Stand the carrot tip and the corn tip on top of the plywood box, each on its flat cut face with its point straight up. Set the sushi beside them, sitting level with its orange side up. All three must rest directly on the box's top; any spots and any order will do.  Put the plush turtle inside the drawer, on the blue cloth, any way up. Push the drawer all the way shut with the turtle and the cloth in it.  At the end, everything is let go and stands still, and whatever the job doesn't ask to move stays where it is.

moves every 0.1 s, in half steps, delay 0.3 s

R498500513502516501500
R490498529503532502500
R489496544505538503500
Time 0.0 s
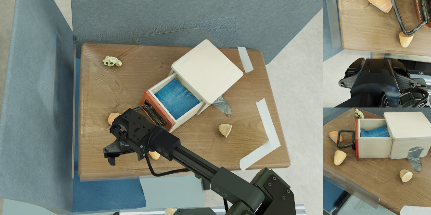C562 R517674295508599489403505477056

R485498550506538502500
R484498555506540502500
R482498558508538503500
R484500562509538501500
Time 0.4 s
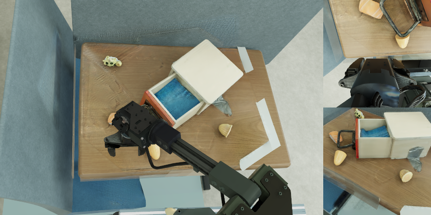C562 R516673300506599490400506497056

R483500564508538498500
R483500566508538498500
R485500567510538500500
R488502567510536500500
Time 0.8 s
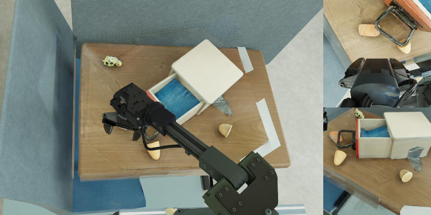C562 R513673312502600494404503526056

R489502568509536497500
R491502569509536497500
R491504569509536497500
R493504570511536498500
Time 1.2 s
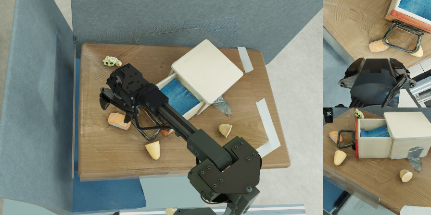C562 R509673325498600499415499553056

R491506569511536498500
R493504566512536496500
R493506566512536496500
R493508563513536499500
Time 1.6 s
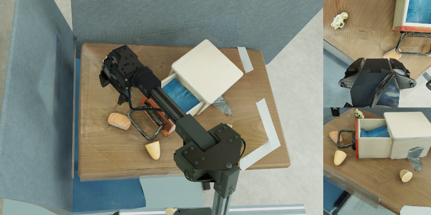C562 R506673339498600505433495574056

R496510563512536501500
R498510559513534499500
R499512558513534499500
R501510534508520498500
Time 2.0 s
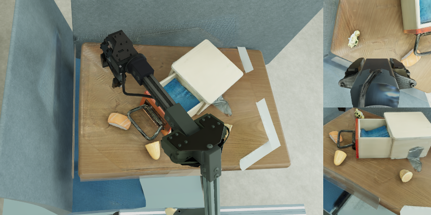C562 R504674352499599512456489589056

R500512529507518500500
R501510534509524501500
R501512534510520500500
R505510521507512497500
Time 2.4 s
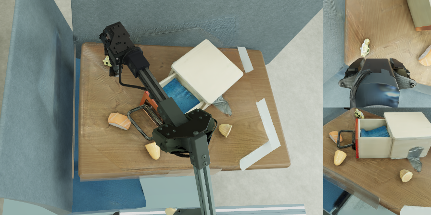C562 R503676361500598517476483596056

R503508517506510499500
R500508517506512502500
R502508518507512500500
R503510517506510499500
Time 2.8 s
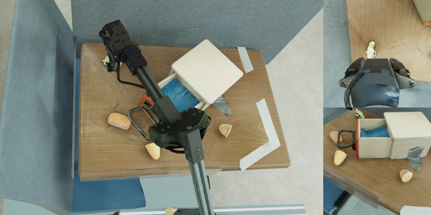C562 R503678365501598521488480597056

R502508518507510500500
R499508519506510502500
R501504516507508500500
R502500511506504499500
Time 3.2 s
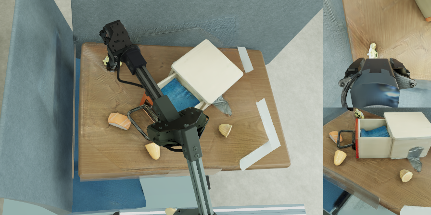C562 R504680367501598521496479598056

R500500507
R503500507
R503498507
R503498507
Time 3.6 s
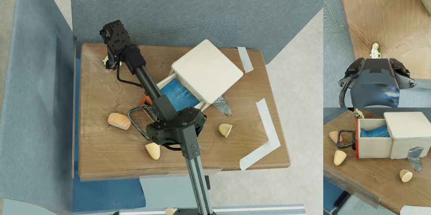C562 R504681369500597523501477597056

R502500504
hold
hold
hold
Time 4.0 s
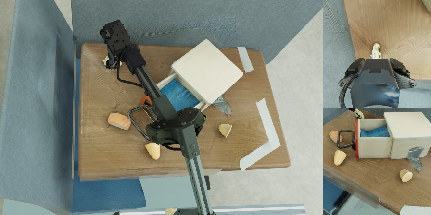C562 R504681370501597523500477597056

R498518506
R499532509
R501536506
R503530507
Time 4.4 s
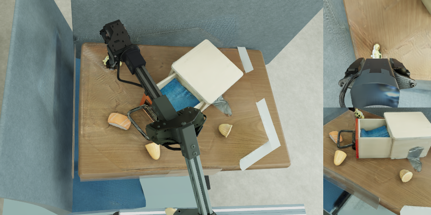C562 R504681370501597524500476597056

R501522506
R501520503
R502514504
R499512504
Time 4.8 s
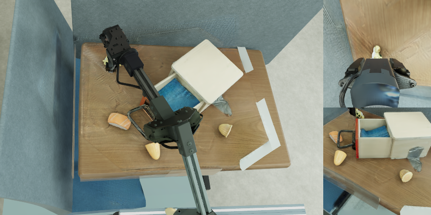C562 R504687371501597524500476597056

R501516506
R501516503
R502508501
hold
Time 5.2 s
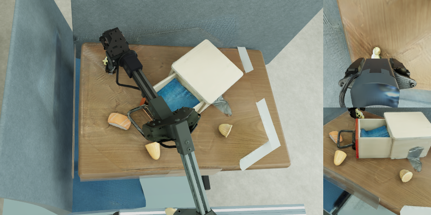C562 R504690372501597524500476597056

hold
hold
hold
hold
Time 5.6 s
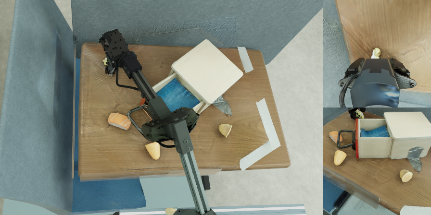C562 R504692372501597524500476597056

R500502500498500499460
R500500500498500499460
R500502500499498502460
R500500500500500500476
R501500498498500499487
R500498500500500500487
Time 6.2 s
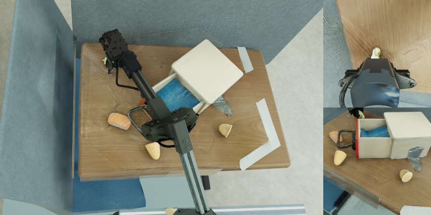C562 R504692373501597524501475597019

R500500500500500500487
R499488497
R500478493
R510470485496498499490
R518460481494496498490
R527456475491496499490
R534456472488494499490
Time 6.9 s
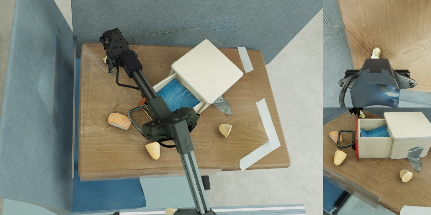C562 R504690373501597525501475597013

R539454468488494499490
R540452467489496502490
R539454464491496503490
R541456462489496505490
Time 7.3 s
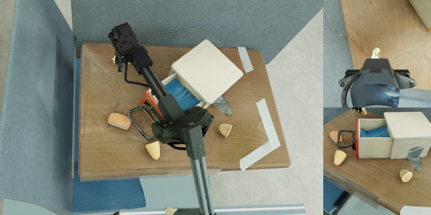C562 R511682368504598520497480598013

R540458460488496506490
R540458460491496506490
R541464458493496507490
R541468455492496509490
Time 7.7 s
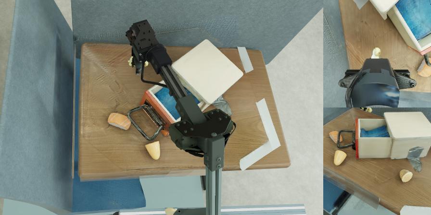C562 R521673362506599515493486599013

R541476455490496508490
R541482458493496507490
R541494455493496507490
R538502456491496506490
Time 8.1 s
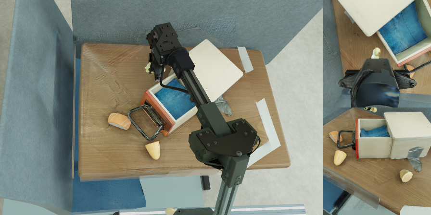C562 R531667354506599510489490599013

R534516461490498508490
R529524464492498509490
R520532470494500508490
R510534478497500508490
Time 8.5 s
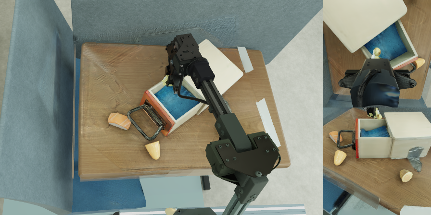C562 R541667345506600504485497599013

R503530482495500507490
R495524489497502508490
R491522496500500507490
R491522496498500506490
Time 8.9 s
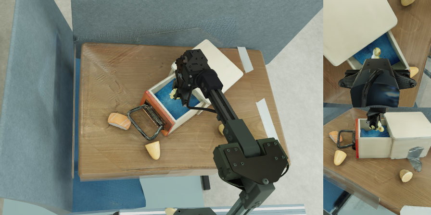C562 R547673340506600501483501598013

R491518496498502506490
R491520496498502506490
R492518494498502506490
R492518494498502506490
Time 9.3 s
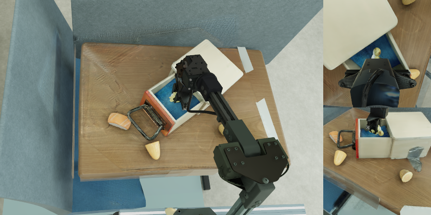C562 R547676340505600502482499598013

R491518496498502506490
R492512497497502505490
R491506496497502505490
R491504496498502506490
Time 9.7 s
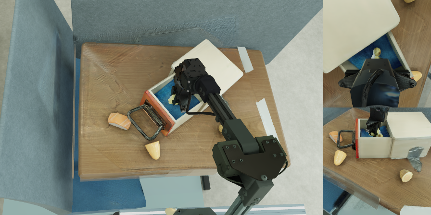C562 R547679340505600502482499598013

R491504496498502506490
R491504496498502506490
R492504497498502506490
R495502497
R495502497
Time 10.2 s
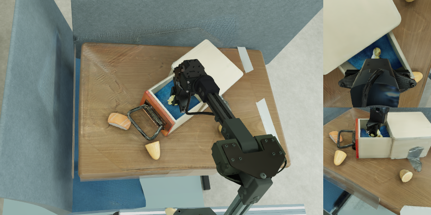C562 R547680340505600502482499598013

hold
hold
hold
hold
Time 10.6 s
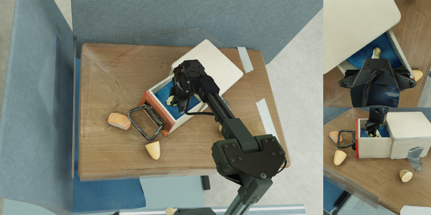C562 R546680339503600501483500599013

R500500500500500500530
R500500500500500500530
R500500500500500500522
R500500500500500500505
hold
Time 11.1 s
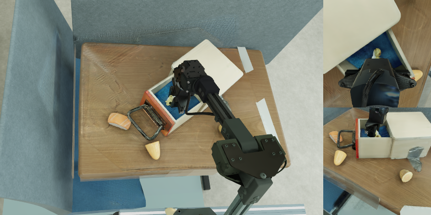C562 R546680339503600501483500599028

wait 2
R500484500
R500468500
R499454502506494492500
R496448502511486481500
R489448498517480473500
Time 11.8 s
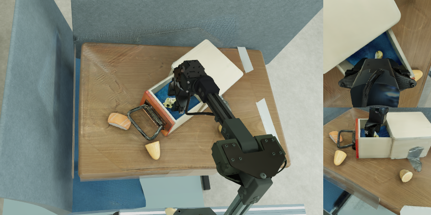C562 R546680339503600500483501599041

R481454492518476466500
R474464482518476464500
R469476474518476464500
R463488469517476465500
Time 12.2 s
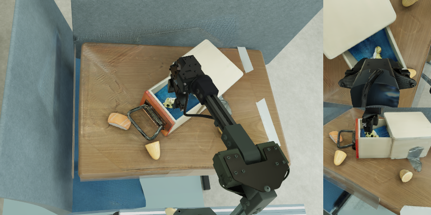C562 R544672338512599506474497596041

R464494471518476466500
R468506473518474466500
R469514474518474466500
R476524481517474468500
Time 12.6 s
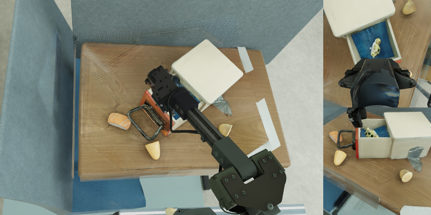C562 R538670333532593520459494591041

R480532486513474470500
R495536497509478472500
R504532505507480476500
R515516517505488486500
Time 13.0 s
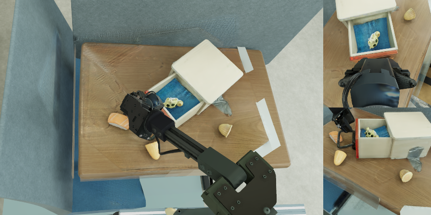C562 R533674327546582534445496584041

R521502526505494493500
R535492544507494497500
R552492555507498497500
R562490558506500495500
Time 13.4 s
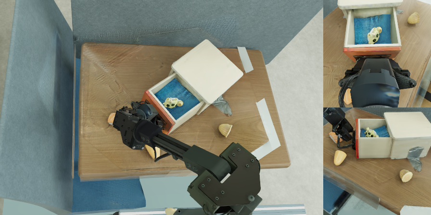C562 R534681327552576540438502578041

R567492558505502493500
R563492556503502495500
R556494549503502495500
R548494540505500493500
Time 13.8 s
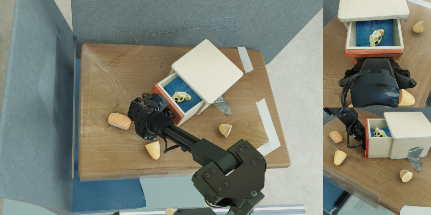C562 R541681335550576542436500577041

R530494528505500493500
R527492524
R527494524
R529494525
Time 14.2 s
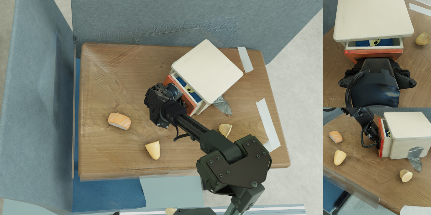C562 R549681342551576541437500578041

R526492523
R524492521
R522494520503498495500
R524494521503498495500
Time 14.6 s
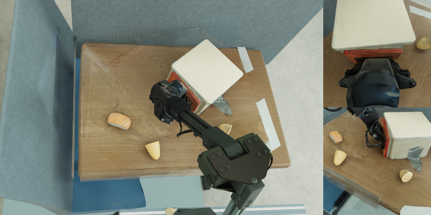C562 R552681344551576541437500578041

R522494520503498495500
R517492517503498495500
R514494512503498495500
R512494511503498495500
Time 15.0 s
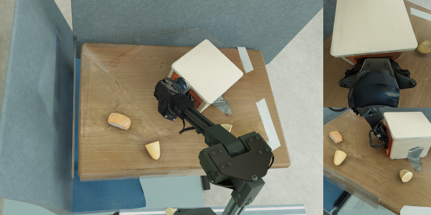C562 R554681346551576541437500578041

R512492511503498495500
R512492511503498495500
R512492511503498495500
R510494510
R510496507
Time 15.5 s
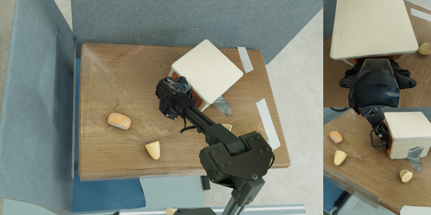C562 R555681347551576541437500578041

R508496506
R510494507
R491486492502500497514
R472478473502500497514
R461474468503506502508
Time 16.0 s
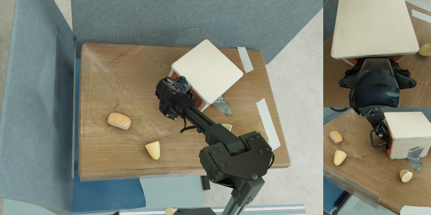C562 R555681347551576542436501576041

R449474468505510511500
R444484469502516518500
R444490469502522526500
R446494472502526526500
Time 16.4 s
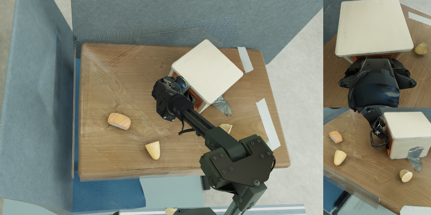C562 R552677345553574542437500578055

R445494474501526527500
R442498475498526528500
R442500475497528529500
R442502475495528528500
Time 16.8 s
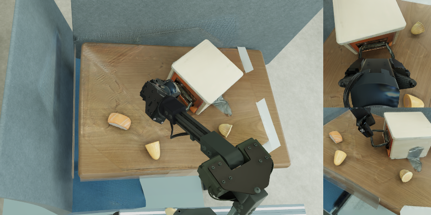C562 R544677339548581534451492587055

R445504474493528527500
R444506476492528529500
R444508476492528529500
R445508477492528526500
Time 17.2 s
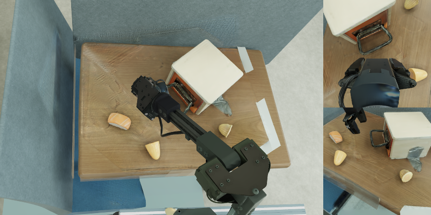C562 R535676336538589525473485595055

R445510477489528526500
R445510477489528526500
R450512478489526524500
R464508482493514514500
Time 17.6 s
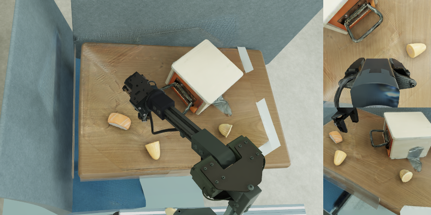C562 R526678333524596515496486599055

R469508486494512513500
R464510482491516516500
R464510485491516516500
R474506489495508511500
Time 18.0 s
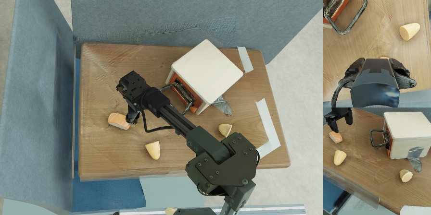C562 R520681331515599506513492599055

R478506490497506508500
R475508490498508511500
R475510487496508509500
R477512487494508508500
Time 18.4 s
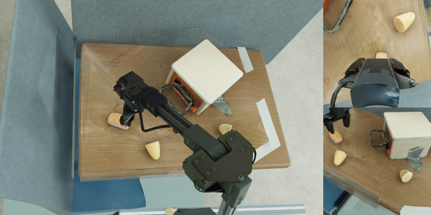C562 R518683330510600502521496598055

R477512487494508508500
R479508488495506507500
R482504487497502505500
R484500489497502505500
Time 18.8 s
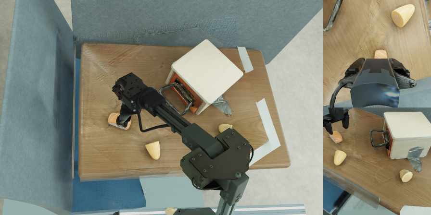C562 R516685330506600501526498596055

R484498489498502506500
R484498489
R484498489
R488498492
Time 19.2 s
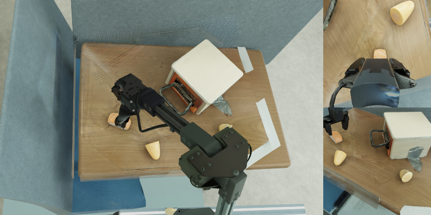C562 R515686330505600500528499596055

R495498497
hold
hold
hold
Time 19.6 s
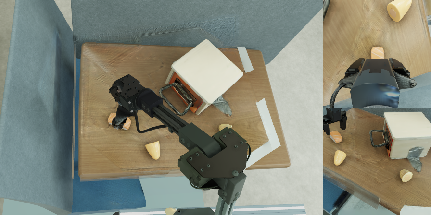C562 R513686329503600499528500596055

hold
R497514501
R498524499
R499524497
R502524494497498498500
R501522496
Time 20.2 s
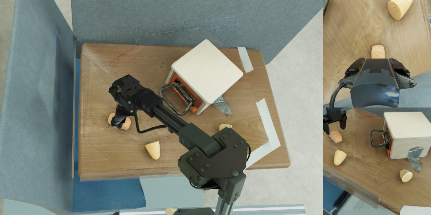C562 R512686329501600501529499596055

R501520496
R502520494
R503520495
R502516497
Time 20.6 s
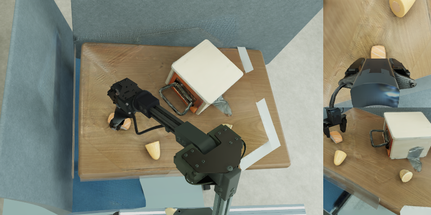C562 R512690329501600501528499596055

R502512497
R502506497
R502504497
R502504497
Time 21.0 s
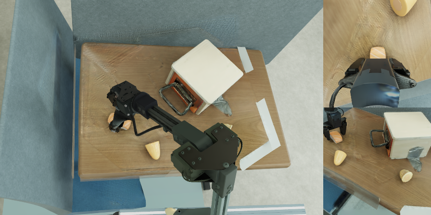C562 R512693329502600500528499596055

R502504497
hold
hold
hold
hold
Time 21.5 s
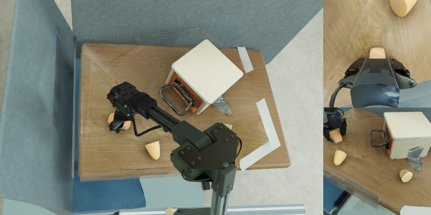C562 R512693329502600500528500596055

R498500499501500498460
R498500499501500498460
R500500500500500500460
R502498501500500500472
R502500501500500500472
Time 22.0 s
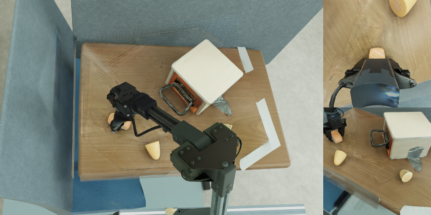C562 R512693329502600500528500596035

R502500501501500498472
R500488500
R502476501
R511466512498494499490
R520456521497488498490
R529452532498484499490
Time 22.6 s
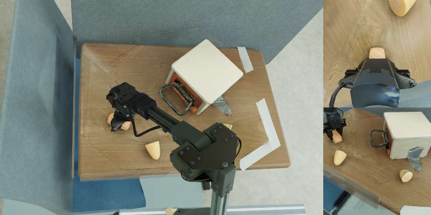C562 R512693328502600500528500596029

R536448542498484499490
R543448544498484499490
R544450545500484500490
R547450545500484500490
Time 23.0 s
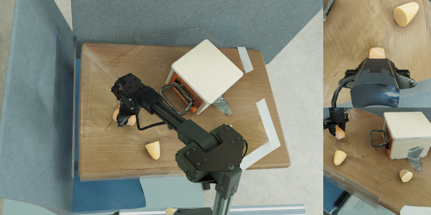C562 R516687330505600495519504598029

R550450544500484500490
R551452545500486500490
R553452544500486500490
R554456545502484501490
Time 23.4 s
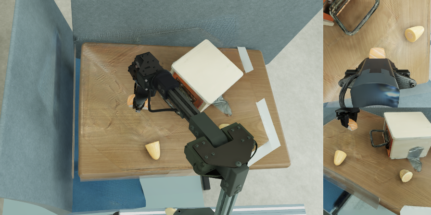C562 R524679338505600493506507600029

R555458543502484501490
R558462543502484501490
R558464543504484501490
R561468542504484501490
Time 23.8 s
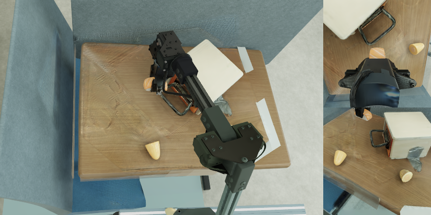C562 R532669345504600493493507599029

R562472540504482501490
R560480539504480501490
R558486535504480501490
R538492522503490499490
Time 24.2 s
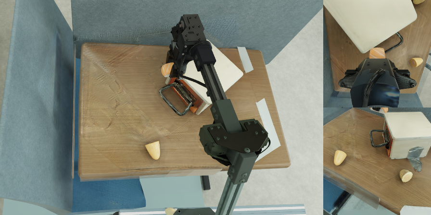C562 R542663353503600495478505597029

R532502517503490499490
R532508517504484501490
R527506514504492501490
R518510510
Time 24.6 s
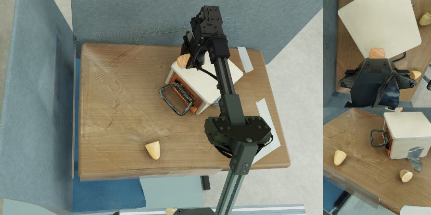C562 R550661359502600498466503594029

R508514506
R504516501
R504514501
R504514501
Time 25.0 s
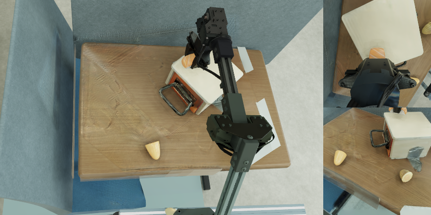C562 R554663361501600500461501592029

R504514501
R506514499
R506512499
R506506502
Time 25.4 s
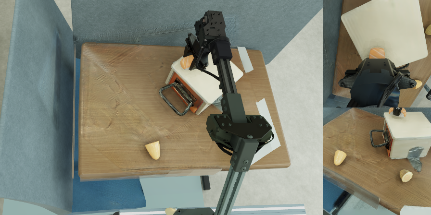C562 R554666361501600500461500592029

R506502502
R504502501
R504502501
R506502499
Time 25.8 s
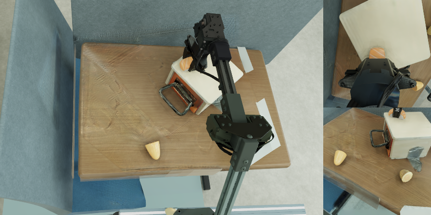C562 R554668361501600501461500592029

R506502499
R504502501
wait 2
R503502499500500500528
R503502499500500500528
R501500498500500500523
R499496502500500500505
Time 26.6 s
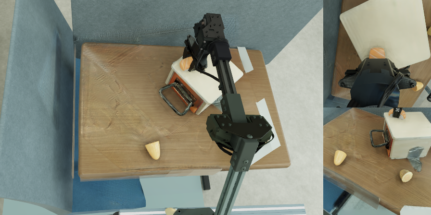C562 R554668361501600501460500592030

R499494502
hold
hold
R499482502
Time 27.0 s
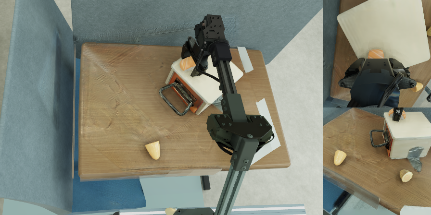C562 R554669361501600500461501592055

R499468502
R501462498502488501500
R505462496503474502500
R508464491502468504500
R512462489502466504500
R516470484501466503500
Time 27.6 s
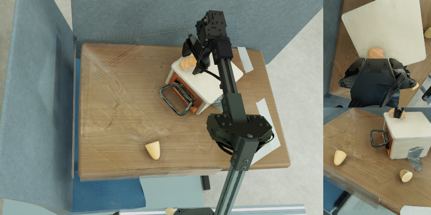C562 R555665360501600499454502589055

R516478480499464504500
R517484475497464505500
R519490472495466504500
R520494470493466503500
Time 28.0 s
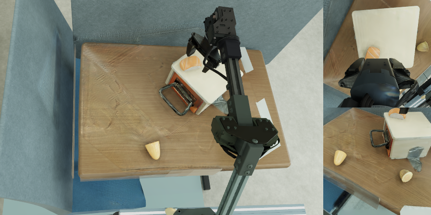C562 R558660358501600500431500573055

R520494470493464503500
R519496469495464504500
R520498468495466504500
R520500470495466504500
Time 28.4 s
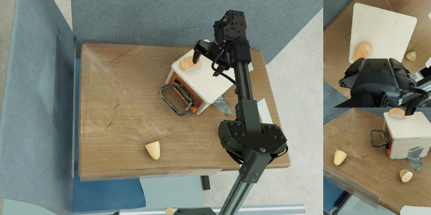C562 R562658353501600497414502551055

R520502470494466501500
R520502470496464502500
R522500472497464501500
R525502471497466501500
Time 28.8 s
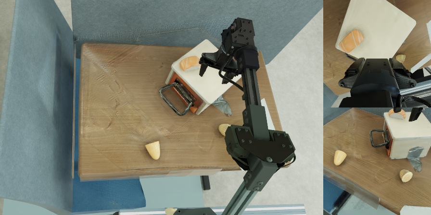C562 R566659346500600491403502525055

R522504472497466501500
R525506471497466501500
R525506471497466501500
R528508470498466499500
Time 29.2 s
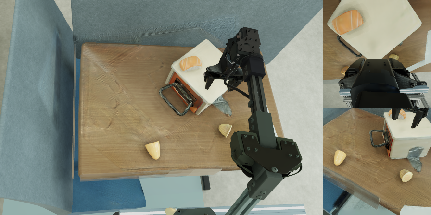C562 R570660339500599488400499497055

R529510472498464499500
R529514472498464496500
R528518473499464494500
R526524477499462494500
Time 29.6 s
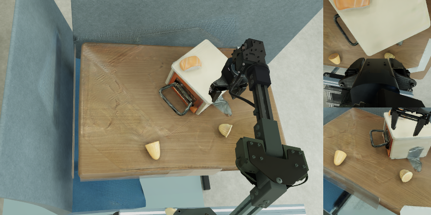C562 R574663334499599486405495470055

R526528479499462494500
R525534481499464494500
R524536483500464493500
R523536484500466493500
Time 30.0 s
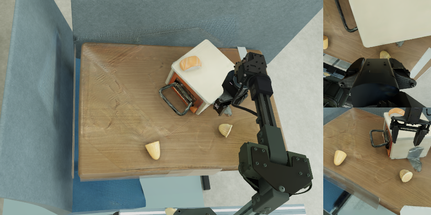C562 R578668329503599486417495444055

R519530486499472494500
R517524490497478493500
R515522493497484493500
R512518494499488494500
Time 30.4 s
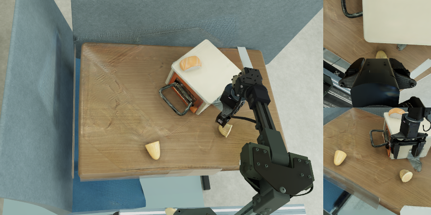C562 R582675326508599488434496425055

R511516495499488494500
R511514495499488494500
R511514495499490494500
R511514495499492494500
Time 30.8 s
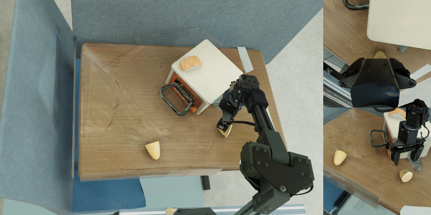C562 R584679325510599490441498419055

R511514495499492494500
R509508497498494496500
R508502498498496496500
R508500498
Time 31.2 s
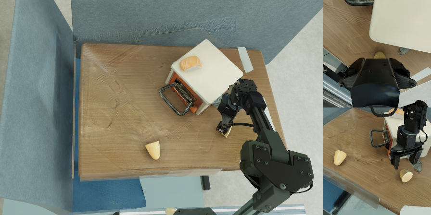C562 R584682325512599491446499416055

R507498497
R506498499
R507500500
R506500499
hold
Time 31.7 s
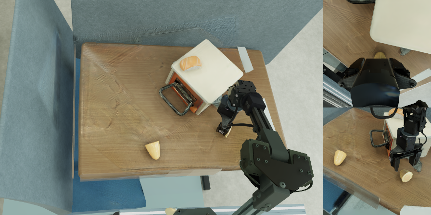C562 R585683325512599491447498415055

hold
hold
hold
R504516498
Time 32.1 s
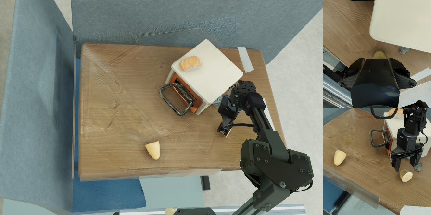C562 R586683324514599490448499415055

R506528499
R505532496
R505526496
R505520496
R504516498
R504516498
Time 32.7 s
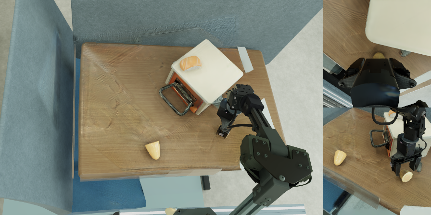C562 R587687324514599491448499415055

R502516497
R504516498
R501512498
R501508498
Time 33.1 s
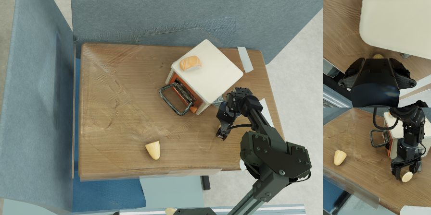C562 R588691324514599490448499414055

hold
hold
hold
hold
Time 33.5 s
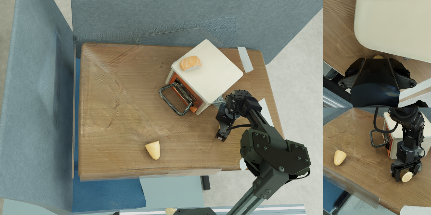C562 R588692324514599490448499414055

R500500500501500498460
R500500500501500498460
R500500500500500500460
R498500499500500500465
R498500499500500500465
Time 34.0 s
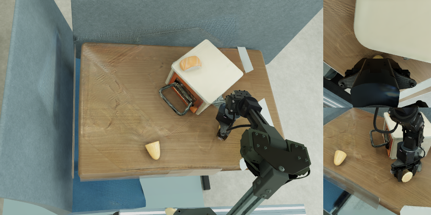C562 R588693324515598490449499414039

R499500502500500500466
R497488501
R495476504
R493466507506504509490
R490460508509508516490
R485458511512512525490
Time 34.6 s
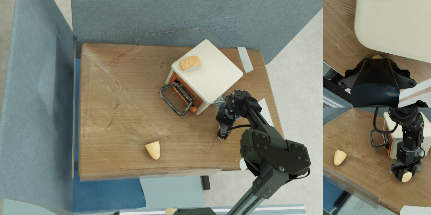C562 R588692324515598490449499414035

R485456514516514533490
R489454516519514535490
R489454516521512536490
R487452515521510536490
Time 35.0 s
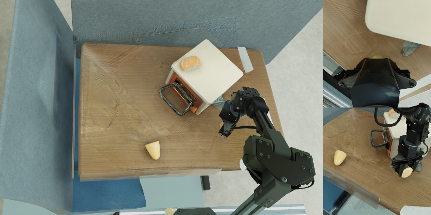C562 R587687324504600493447496416035

R487452518523510538490
R486452520525508537490
R488450521525506537490
R484450520525504537490
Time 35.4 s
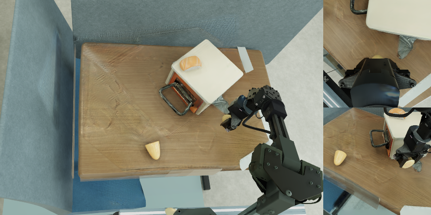C562 R584679326480598506443493418035

R484452523527502535490
R483456525527502535490
R480456525527502535490
R479458527527500535490
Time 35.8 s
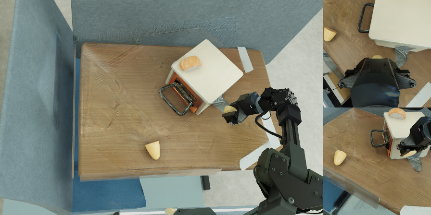C562 R581672329458588520443492418035

R478460528528498534490
R478464528528500534490
R478470528525500537490
R478472528525498537490
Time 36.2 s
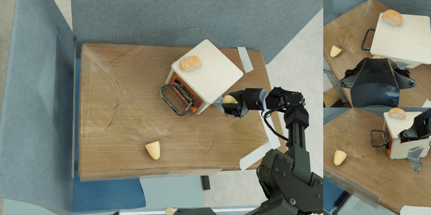C562 R576665334440572534446494416035

R478476528525498537490
R478478528525500537490
R478482528525500537490
R477488526525500537490
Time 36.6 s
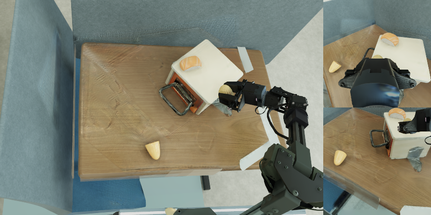C562 R571660339425550543449496414035

R479494524523500538490
R481504521519500532490
R483516517517502529490
R489520512511502520490
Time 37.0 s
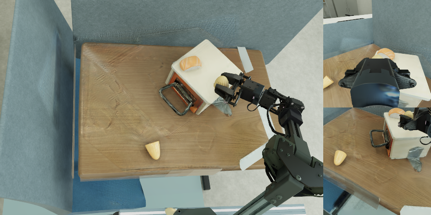C562 R568658344416523549449500414035

R494518508503502509490
R498510506503502507490
R498504506505502506490
R497504505505502506490
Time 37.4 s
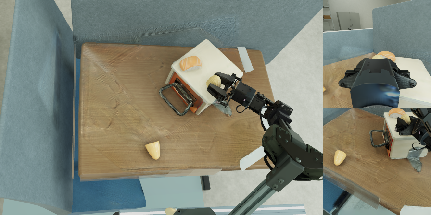C562 R566662346414508550450500413035

R497504505504502505490
R495506507503502507490
R497502508503504507490
R498498506504504505490
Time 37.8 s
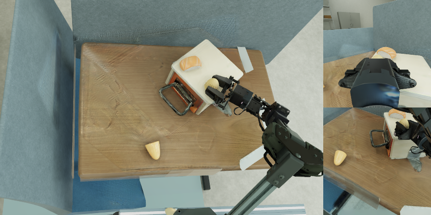C562 R566665346413508549450501413035

R498496506504502505490
R497496505
R497498508
R497496508
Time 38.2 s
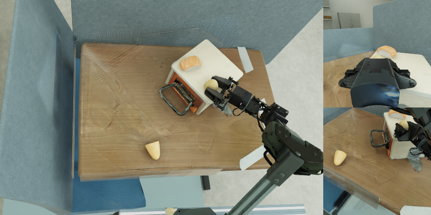C562 R565666346413507550450501413035

R498496503
R499498502
hold
hold
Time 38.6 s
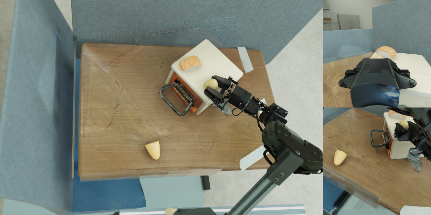C562 R565666347414505550450501414035

R499498502500500500522
R500498500500500500522
R500498500500500500518
hold
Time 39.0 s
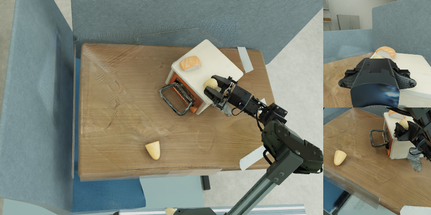C562 R565666347414505550450501414036

hold
hold
hold
R507492497
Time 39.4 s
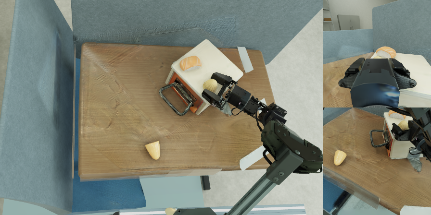C562 R565666347414505550450501414055

R515484493
R524474487
R530466482
R523470477505494486500
R513476475509488472500
R500482471511482464500
R497486469512480462500
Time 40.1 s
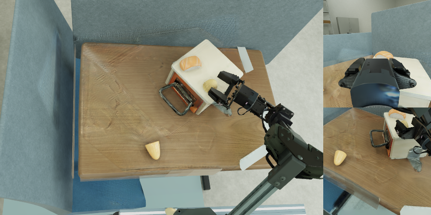C562 R568661346414503552448502414055

R493488471513478460500
R492492473512480462500
R488498475513480463500
R487502474513478463500
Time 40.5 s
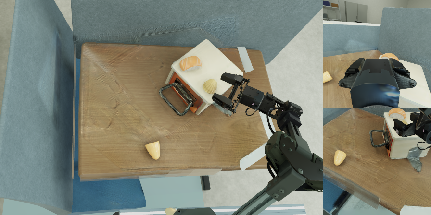C562 R568658340411517542460516410055

R479506474512476462500
R478510475510474461500
R479514474509474462500
R478516472509474465500
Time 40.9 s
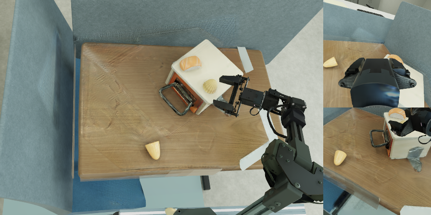C562 R566656336412533534477533408055

R478518472509474465500
R478518472509474465500
R480516472509474465500
R482518473511472464500
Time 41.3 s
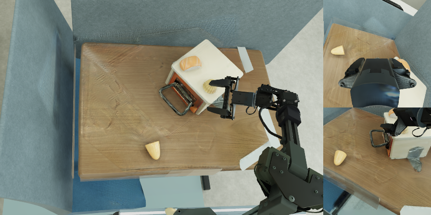C562 R562658332417551524501543410055

R482518473512472465500
R482518473510472468500
R482516473511470466500
R484518474513470467500
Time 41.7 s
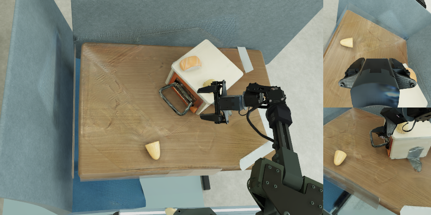C562 R558661328427566516525548416055

R485516473513470467500
R487516474513472467500
R487516474514470469500
R488516475513468470500
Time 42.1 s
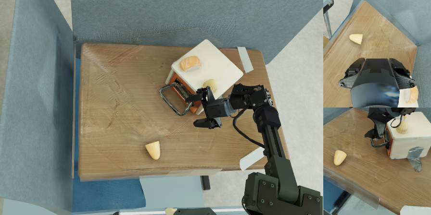C562 R554664324439578509549547426055

R487516476515468471500
R488516475515468471500
R490514476515466471500
R490514479517466473500
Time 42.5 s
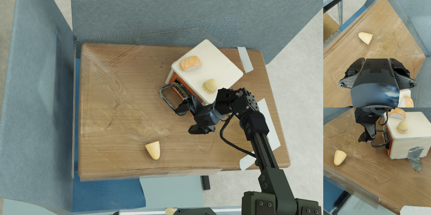C562 R550667320452588507569542442055

R489514478518466474500
R490514476517464475500
R490514479517464475500
R492516480517464475500
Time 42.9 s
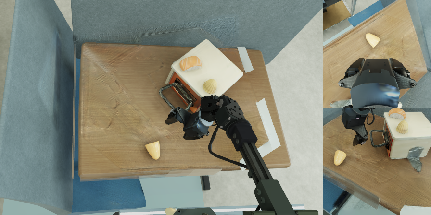C562 R547669316465593508586535462055

R491516482518462478500
R491516482518462478500
R490520483518462478500
R489522485516462480500
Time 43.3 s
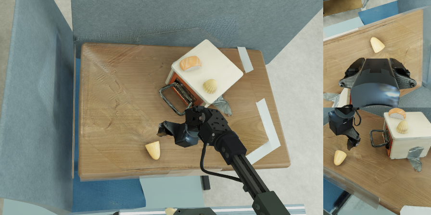C562 R543672312476596512596525486055

R491524489515462481500
R493522493516466484500
R496518495512474486500
R499516497509478487500
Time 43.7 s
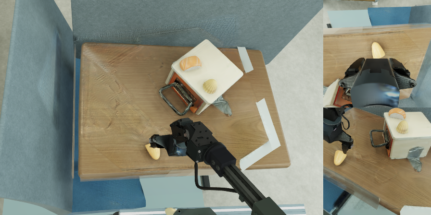C562 R540676309484597517598514511055

R499516502508482491500
R500516500506484492500
R502516501507484490500
R501516503507484490500
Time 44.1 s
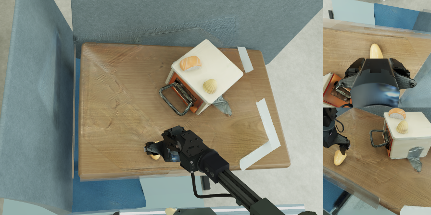C562 R538679309486596523596508526055

R502514501506486492500
R502508501505490493500
R504504501502492494500
R506502502502494494500
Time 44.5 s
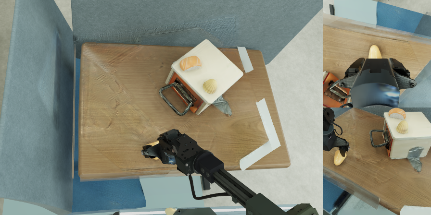C562 R537682309487596525595504532055

R506502502503494495500
R505500503503494495500
R506502502503494495500
hold
hold
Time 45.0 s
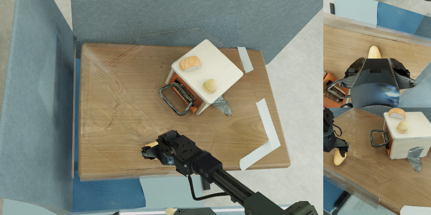C562 R537682309488596525594503534055

hold
hold
R500514507
R500528510
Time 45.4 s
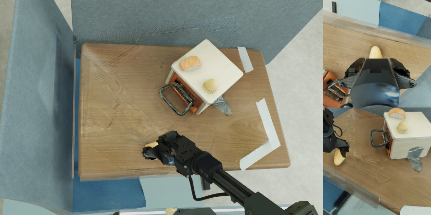C562 R537683309489596526593501536055

R503532507
R503526507497502498500
R503520507
R503516507
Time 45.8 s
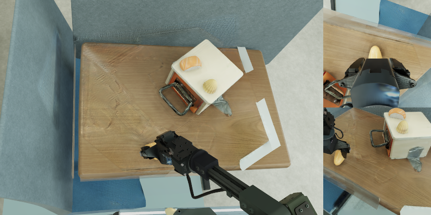C562 R536686310488596527593501537055

R503514507
R502514508
R503514509501504498500
R503512507
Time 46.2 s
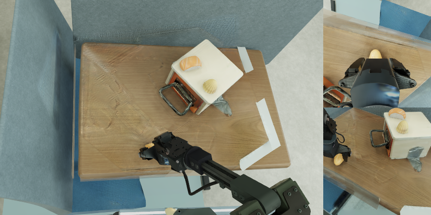C562 R536690311489596525593500538055

R502504504
hold
R502500504
hold
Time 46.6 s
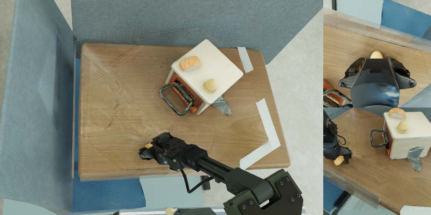C562 R537692312490596526592499539055

R502498504
R501500503
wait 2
R499500502500500500460
R500500500500500500460
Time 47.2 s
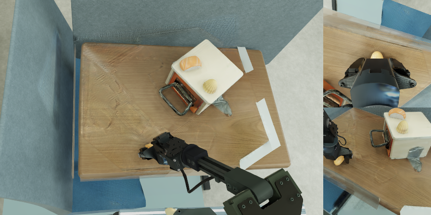C562 R537693312491596526593499538055

R500500500500500500460
R500500500500500500467
R500500500500500500468
R500500500500500500468
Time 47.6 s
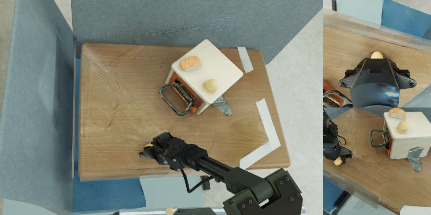C562 R537693312491596526593499538033

hold
R501488498
R502476494
R506470499495512504490
R511470505492526509490
R511470512488536511490
R509468518485538514490
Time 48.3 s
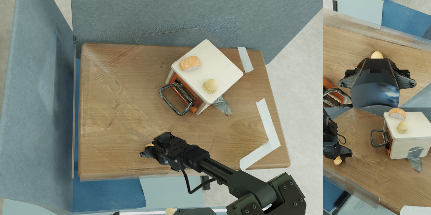C562 R538691311492597525593498537032

R510470521484538516490
R511468522483538515490
R510468524483536517490
R509470526482538519490
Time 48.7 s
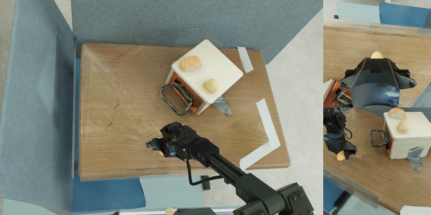C562 R542686313492598518598505517032

R511472527482538519490
R511472527482536522490
R511472527481536524490
R512472528482536522490
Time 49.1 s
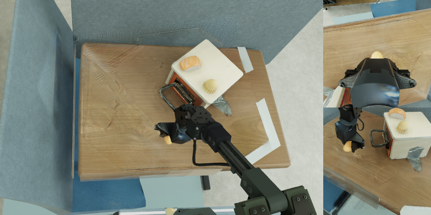C562 R545680318487599510599514493032

R511472530484534523490
R510472528483532525490
R510472528483532527490
R510472528483532527490
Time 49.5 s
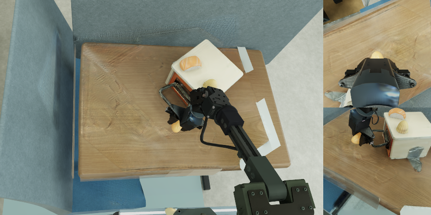C562 R549675323477597502592522468032

R513470531483532527490
R511470530484530530490
R513470531484530530490
R514470529484530530490
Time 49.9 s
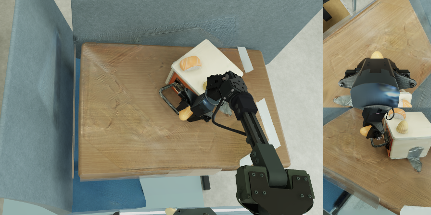C562 R553670328463593497578530446032

R513468531486528531490
R514468532486526531490
R516470533487526533490
R518470534487526533490
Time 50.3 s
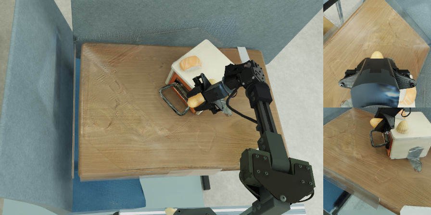C562 R556665333447584496559534427032

R519470532487526533490
R519468532487526533490
R522472532486524534490
R523474533488522535490
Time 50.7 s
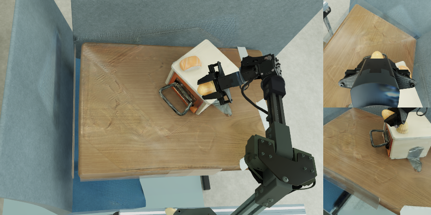C562 R560660338431573499538534414032

R527480535488522535490
R527482535488520535490
R528488537487520537490
R531494536487520537490
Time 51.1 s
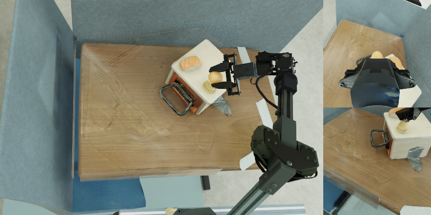C562 R565655344418558505515529406032

R532500534488520535490
R533502533489518536490
R530506530488516538490
R530512530488518538490
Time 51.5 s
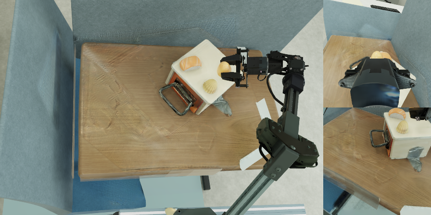C562 R571655351409540513495519402032

R525520524492514533490
R518524520496510527490
R511514512498508520490
R505510506501504513490
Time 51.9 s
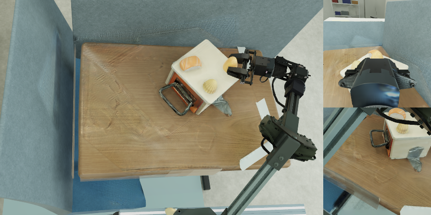C562 R577658357405521521479506402032

R499508504504500508490
R499508504505502506490
R499504504505502506490
R498502503505502506490
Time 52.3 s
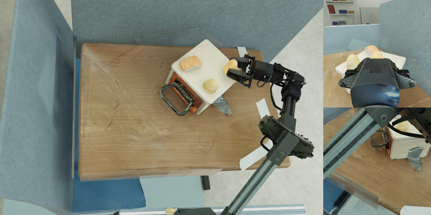C562 R579663359404514524475500403032

R498506503505500506490
R499506504504500505490
R498506503504502505490
R498504503504502505490
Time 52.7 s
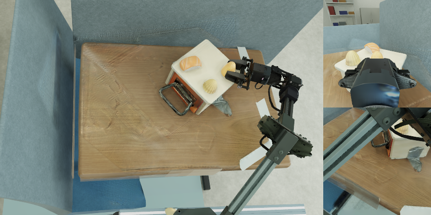C562 R579665359404513524475499403032

R498502503504500505490
R498500503504500505490
R499502502503502507490
R499502502503502507490
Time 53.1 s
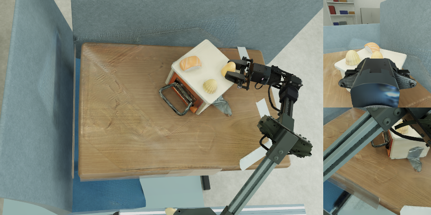C562 R579665359404513524476500403032

R498500503504500505490
hold
hold
hold
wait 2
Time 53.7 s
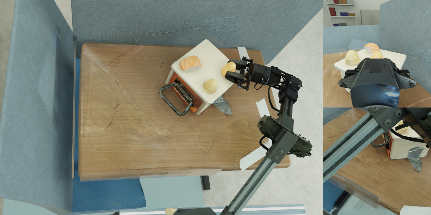C562 R579665359404511524476500403032

R502500501500500500525
R500500500500500500525
R500502500499502502520
hold
hold
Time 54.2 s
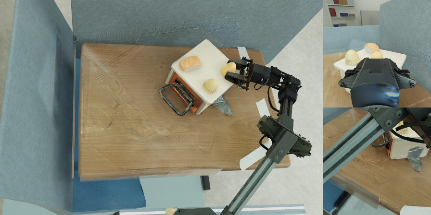C562 R579666359403510524476500403043

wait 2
R514478497
R529458493503500499500
R530428489
R528398490
R516426494507498500500
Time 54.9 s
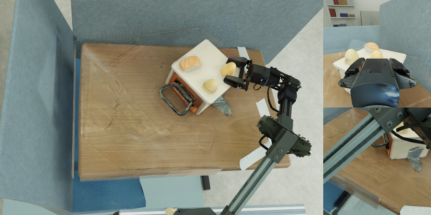C562 R579666359404510525475500403055

R505470496507498500500
R501492496
R501494496
R502494497
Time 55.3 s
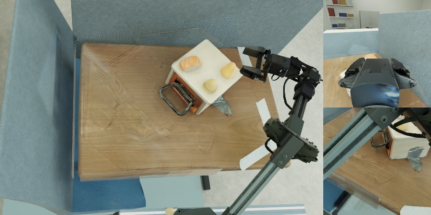C562 R584652358404511526474503403055

R502496497
R501494496
hold
hold
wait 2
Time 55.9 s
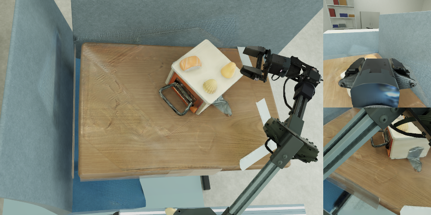C562 R584652358404510525475503403055

hold
hold
hold
hold
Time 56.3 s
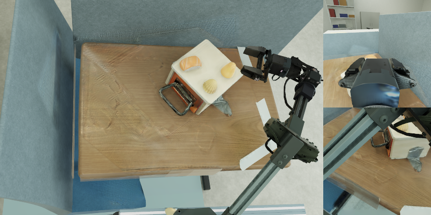C562 R584652358404510525475503403055

hold
hold
hold
hold
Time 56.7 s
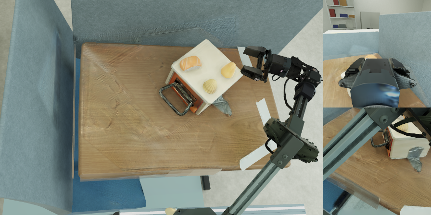C562 R584652358404510525475503403055

hold
hold
hold
hold
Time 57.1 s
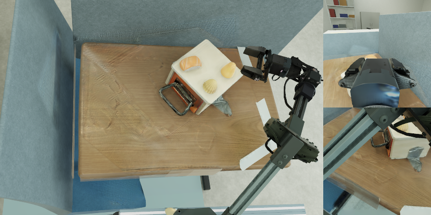C562 R584652358404510525475503403055

done
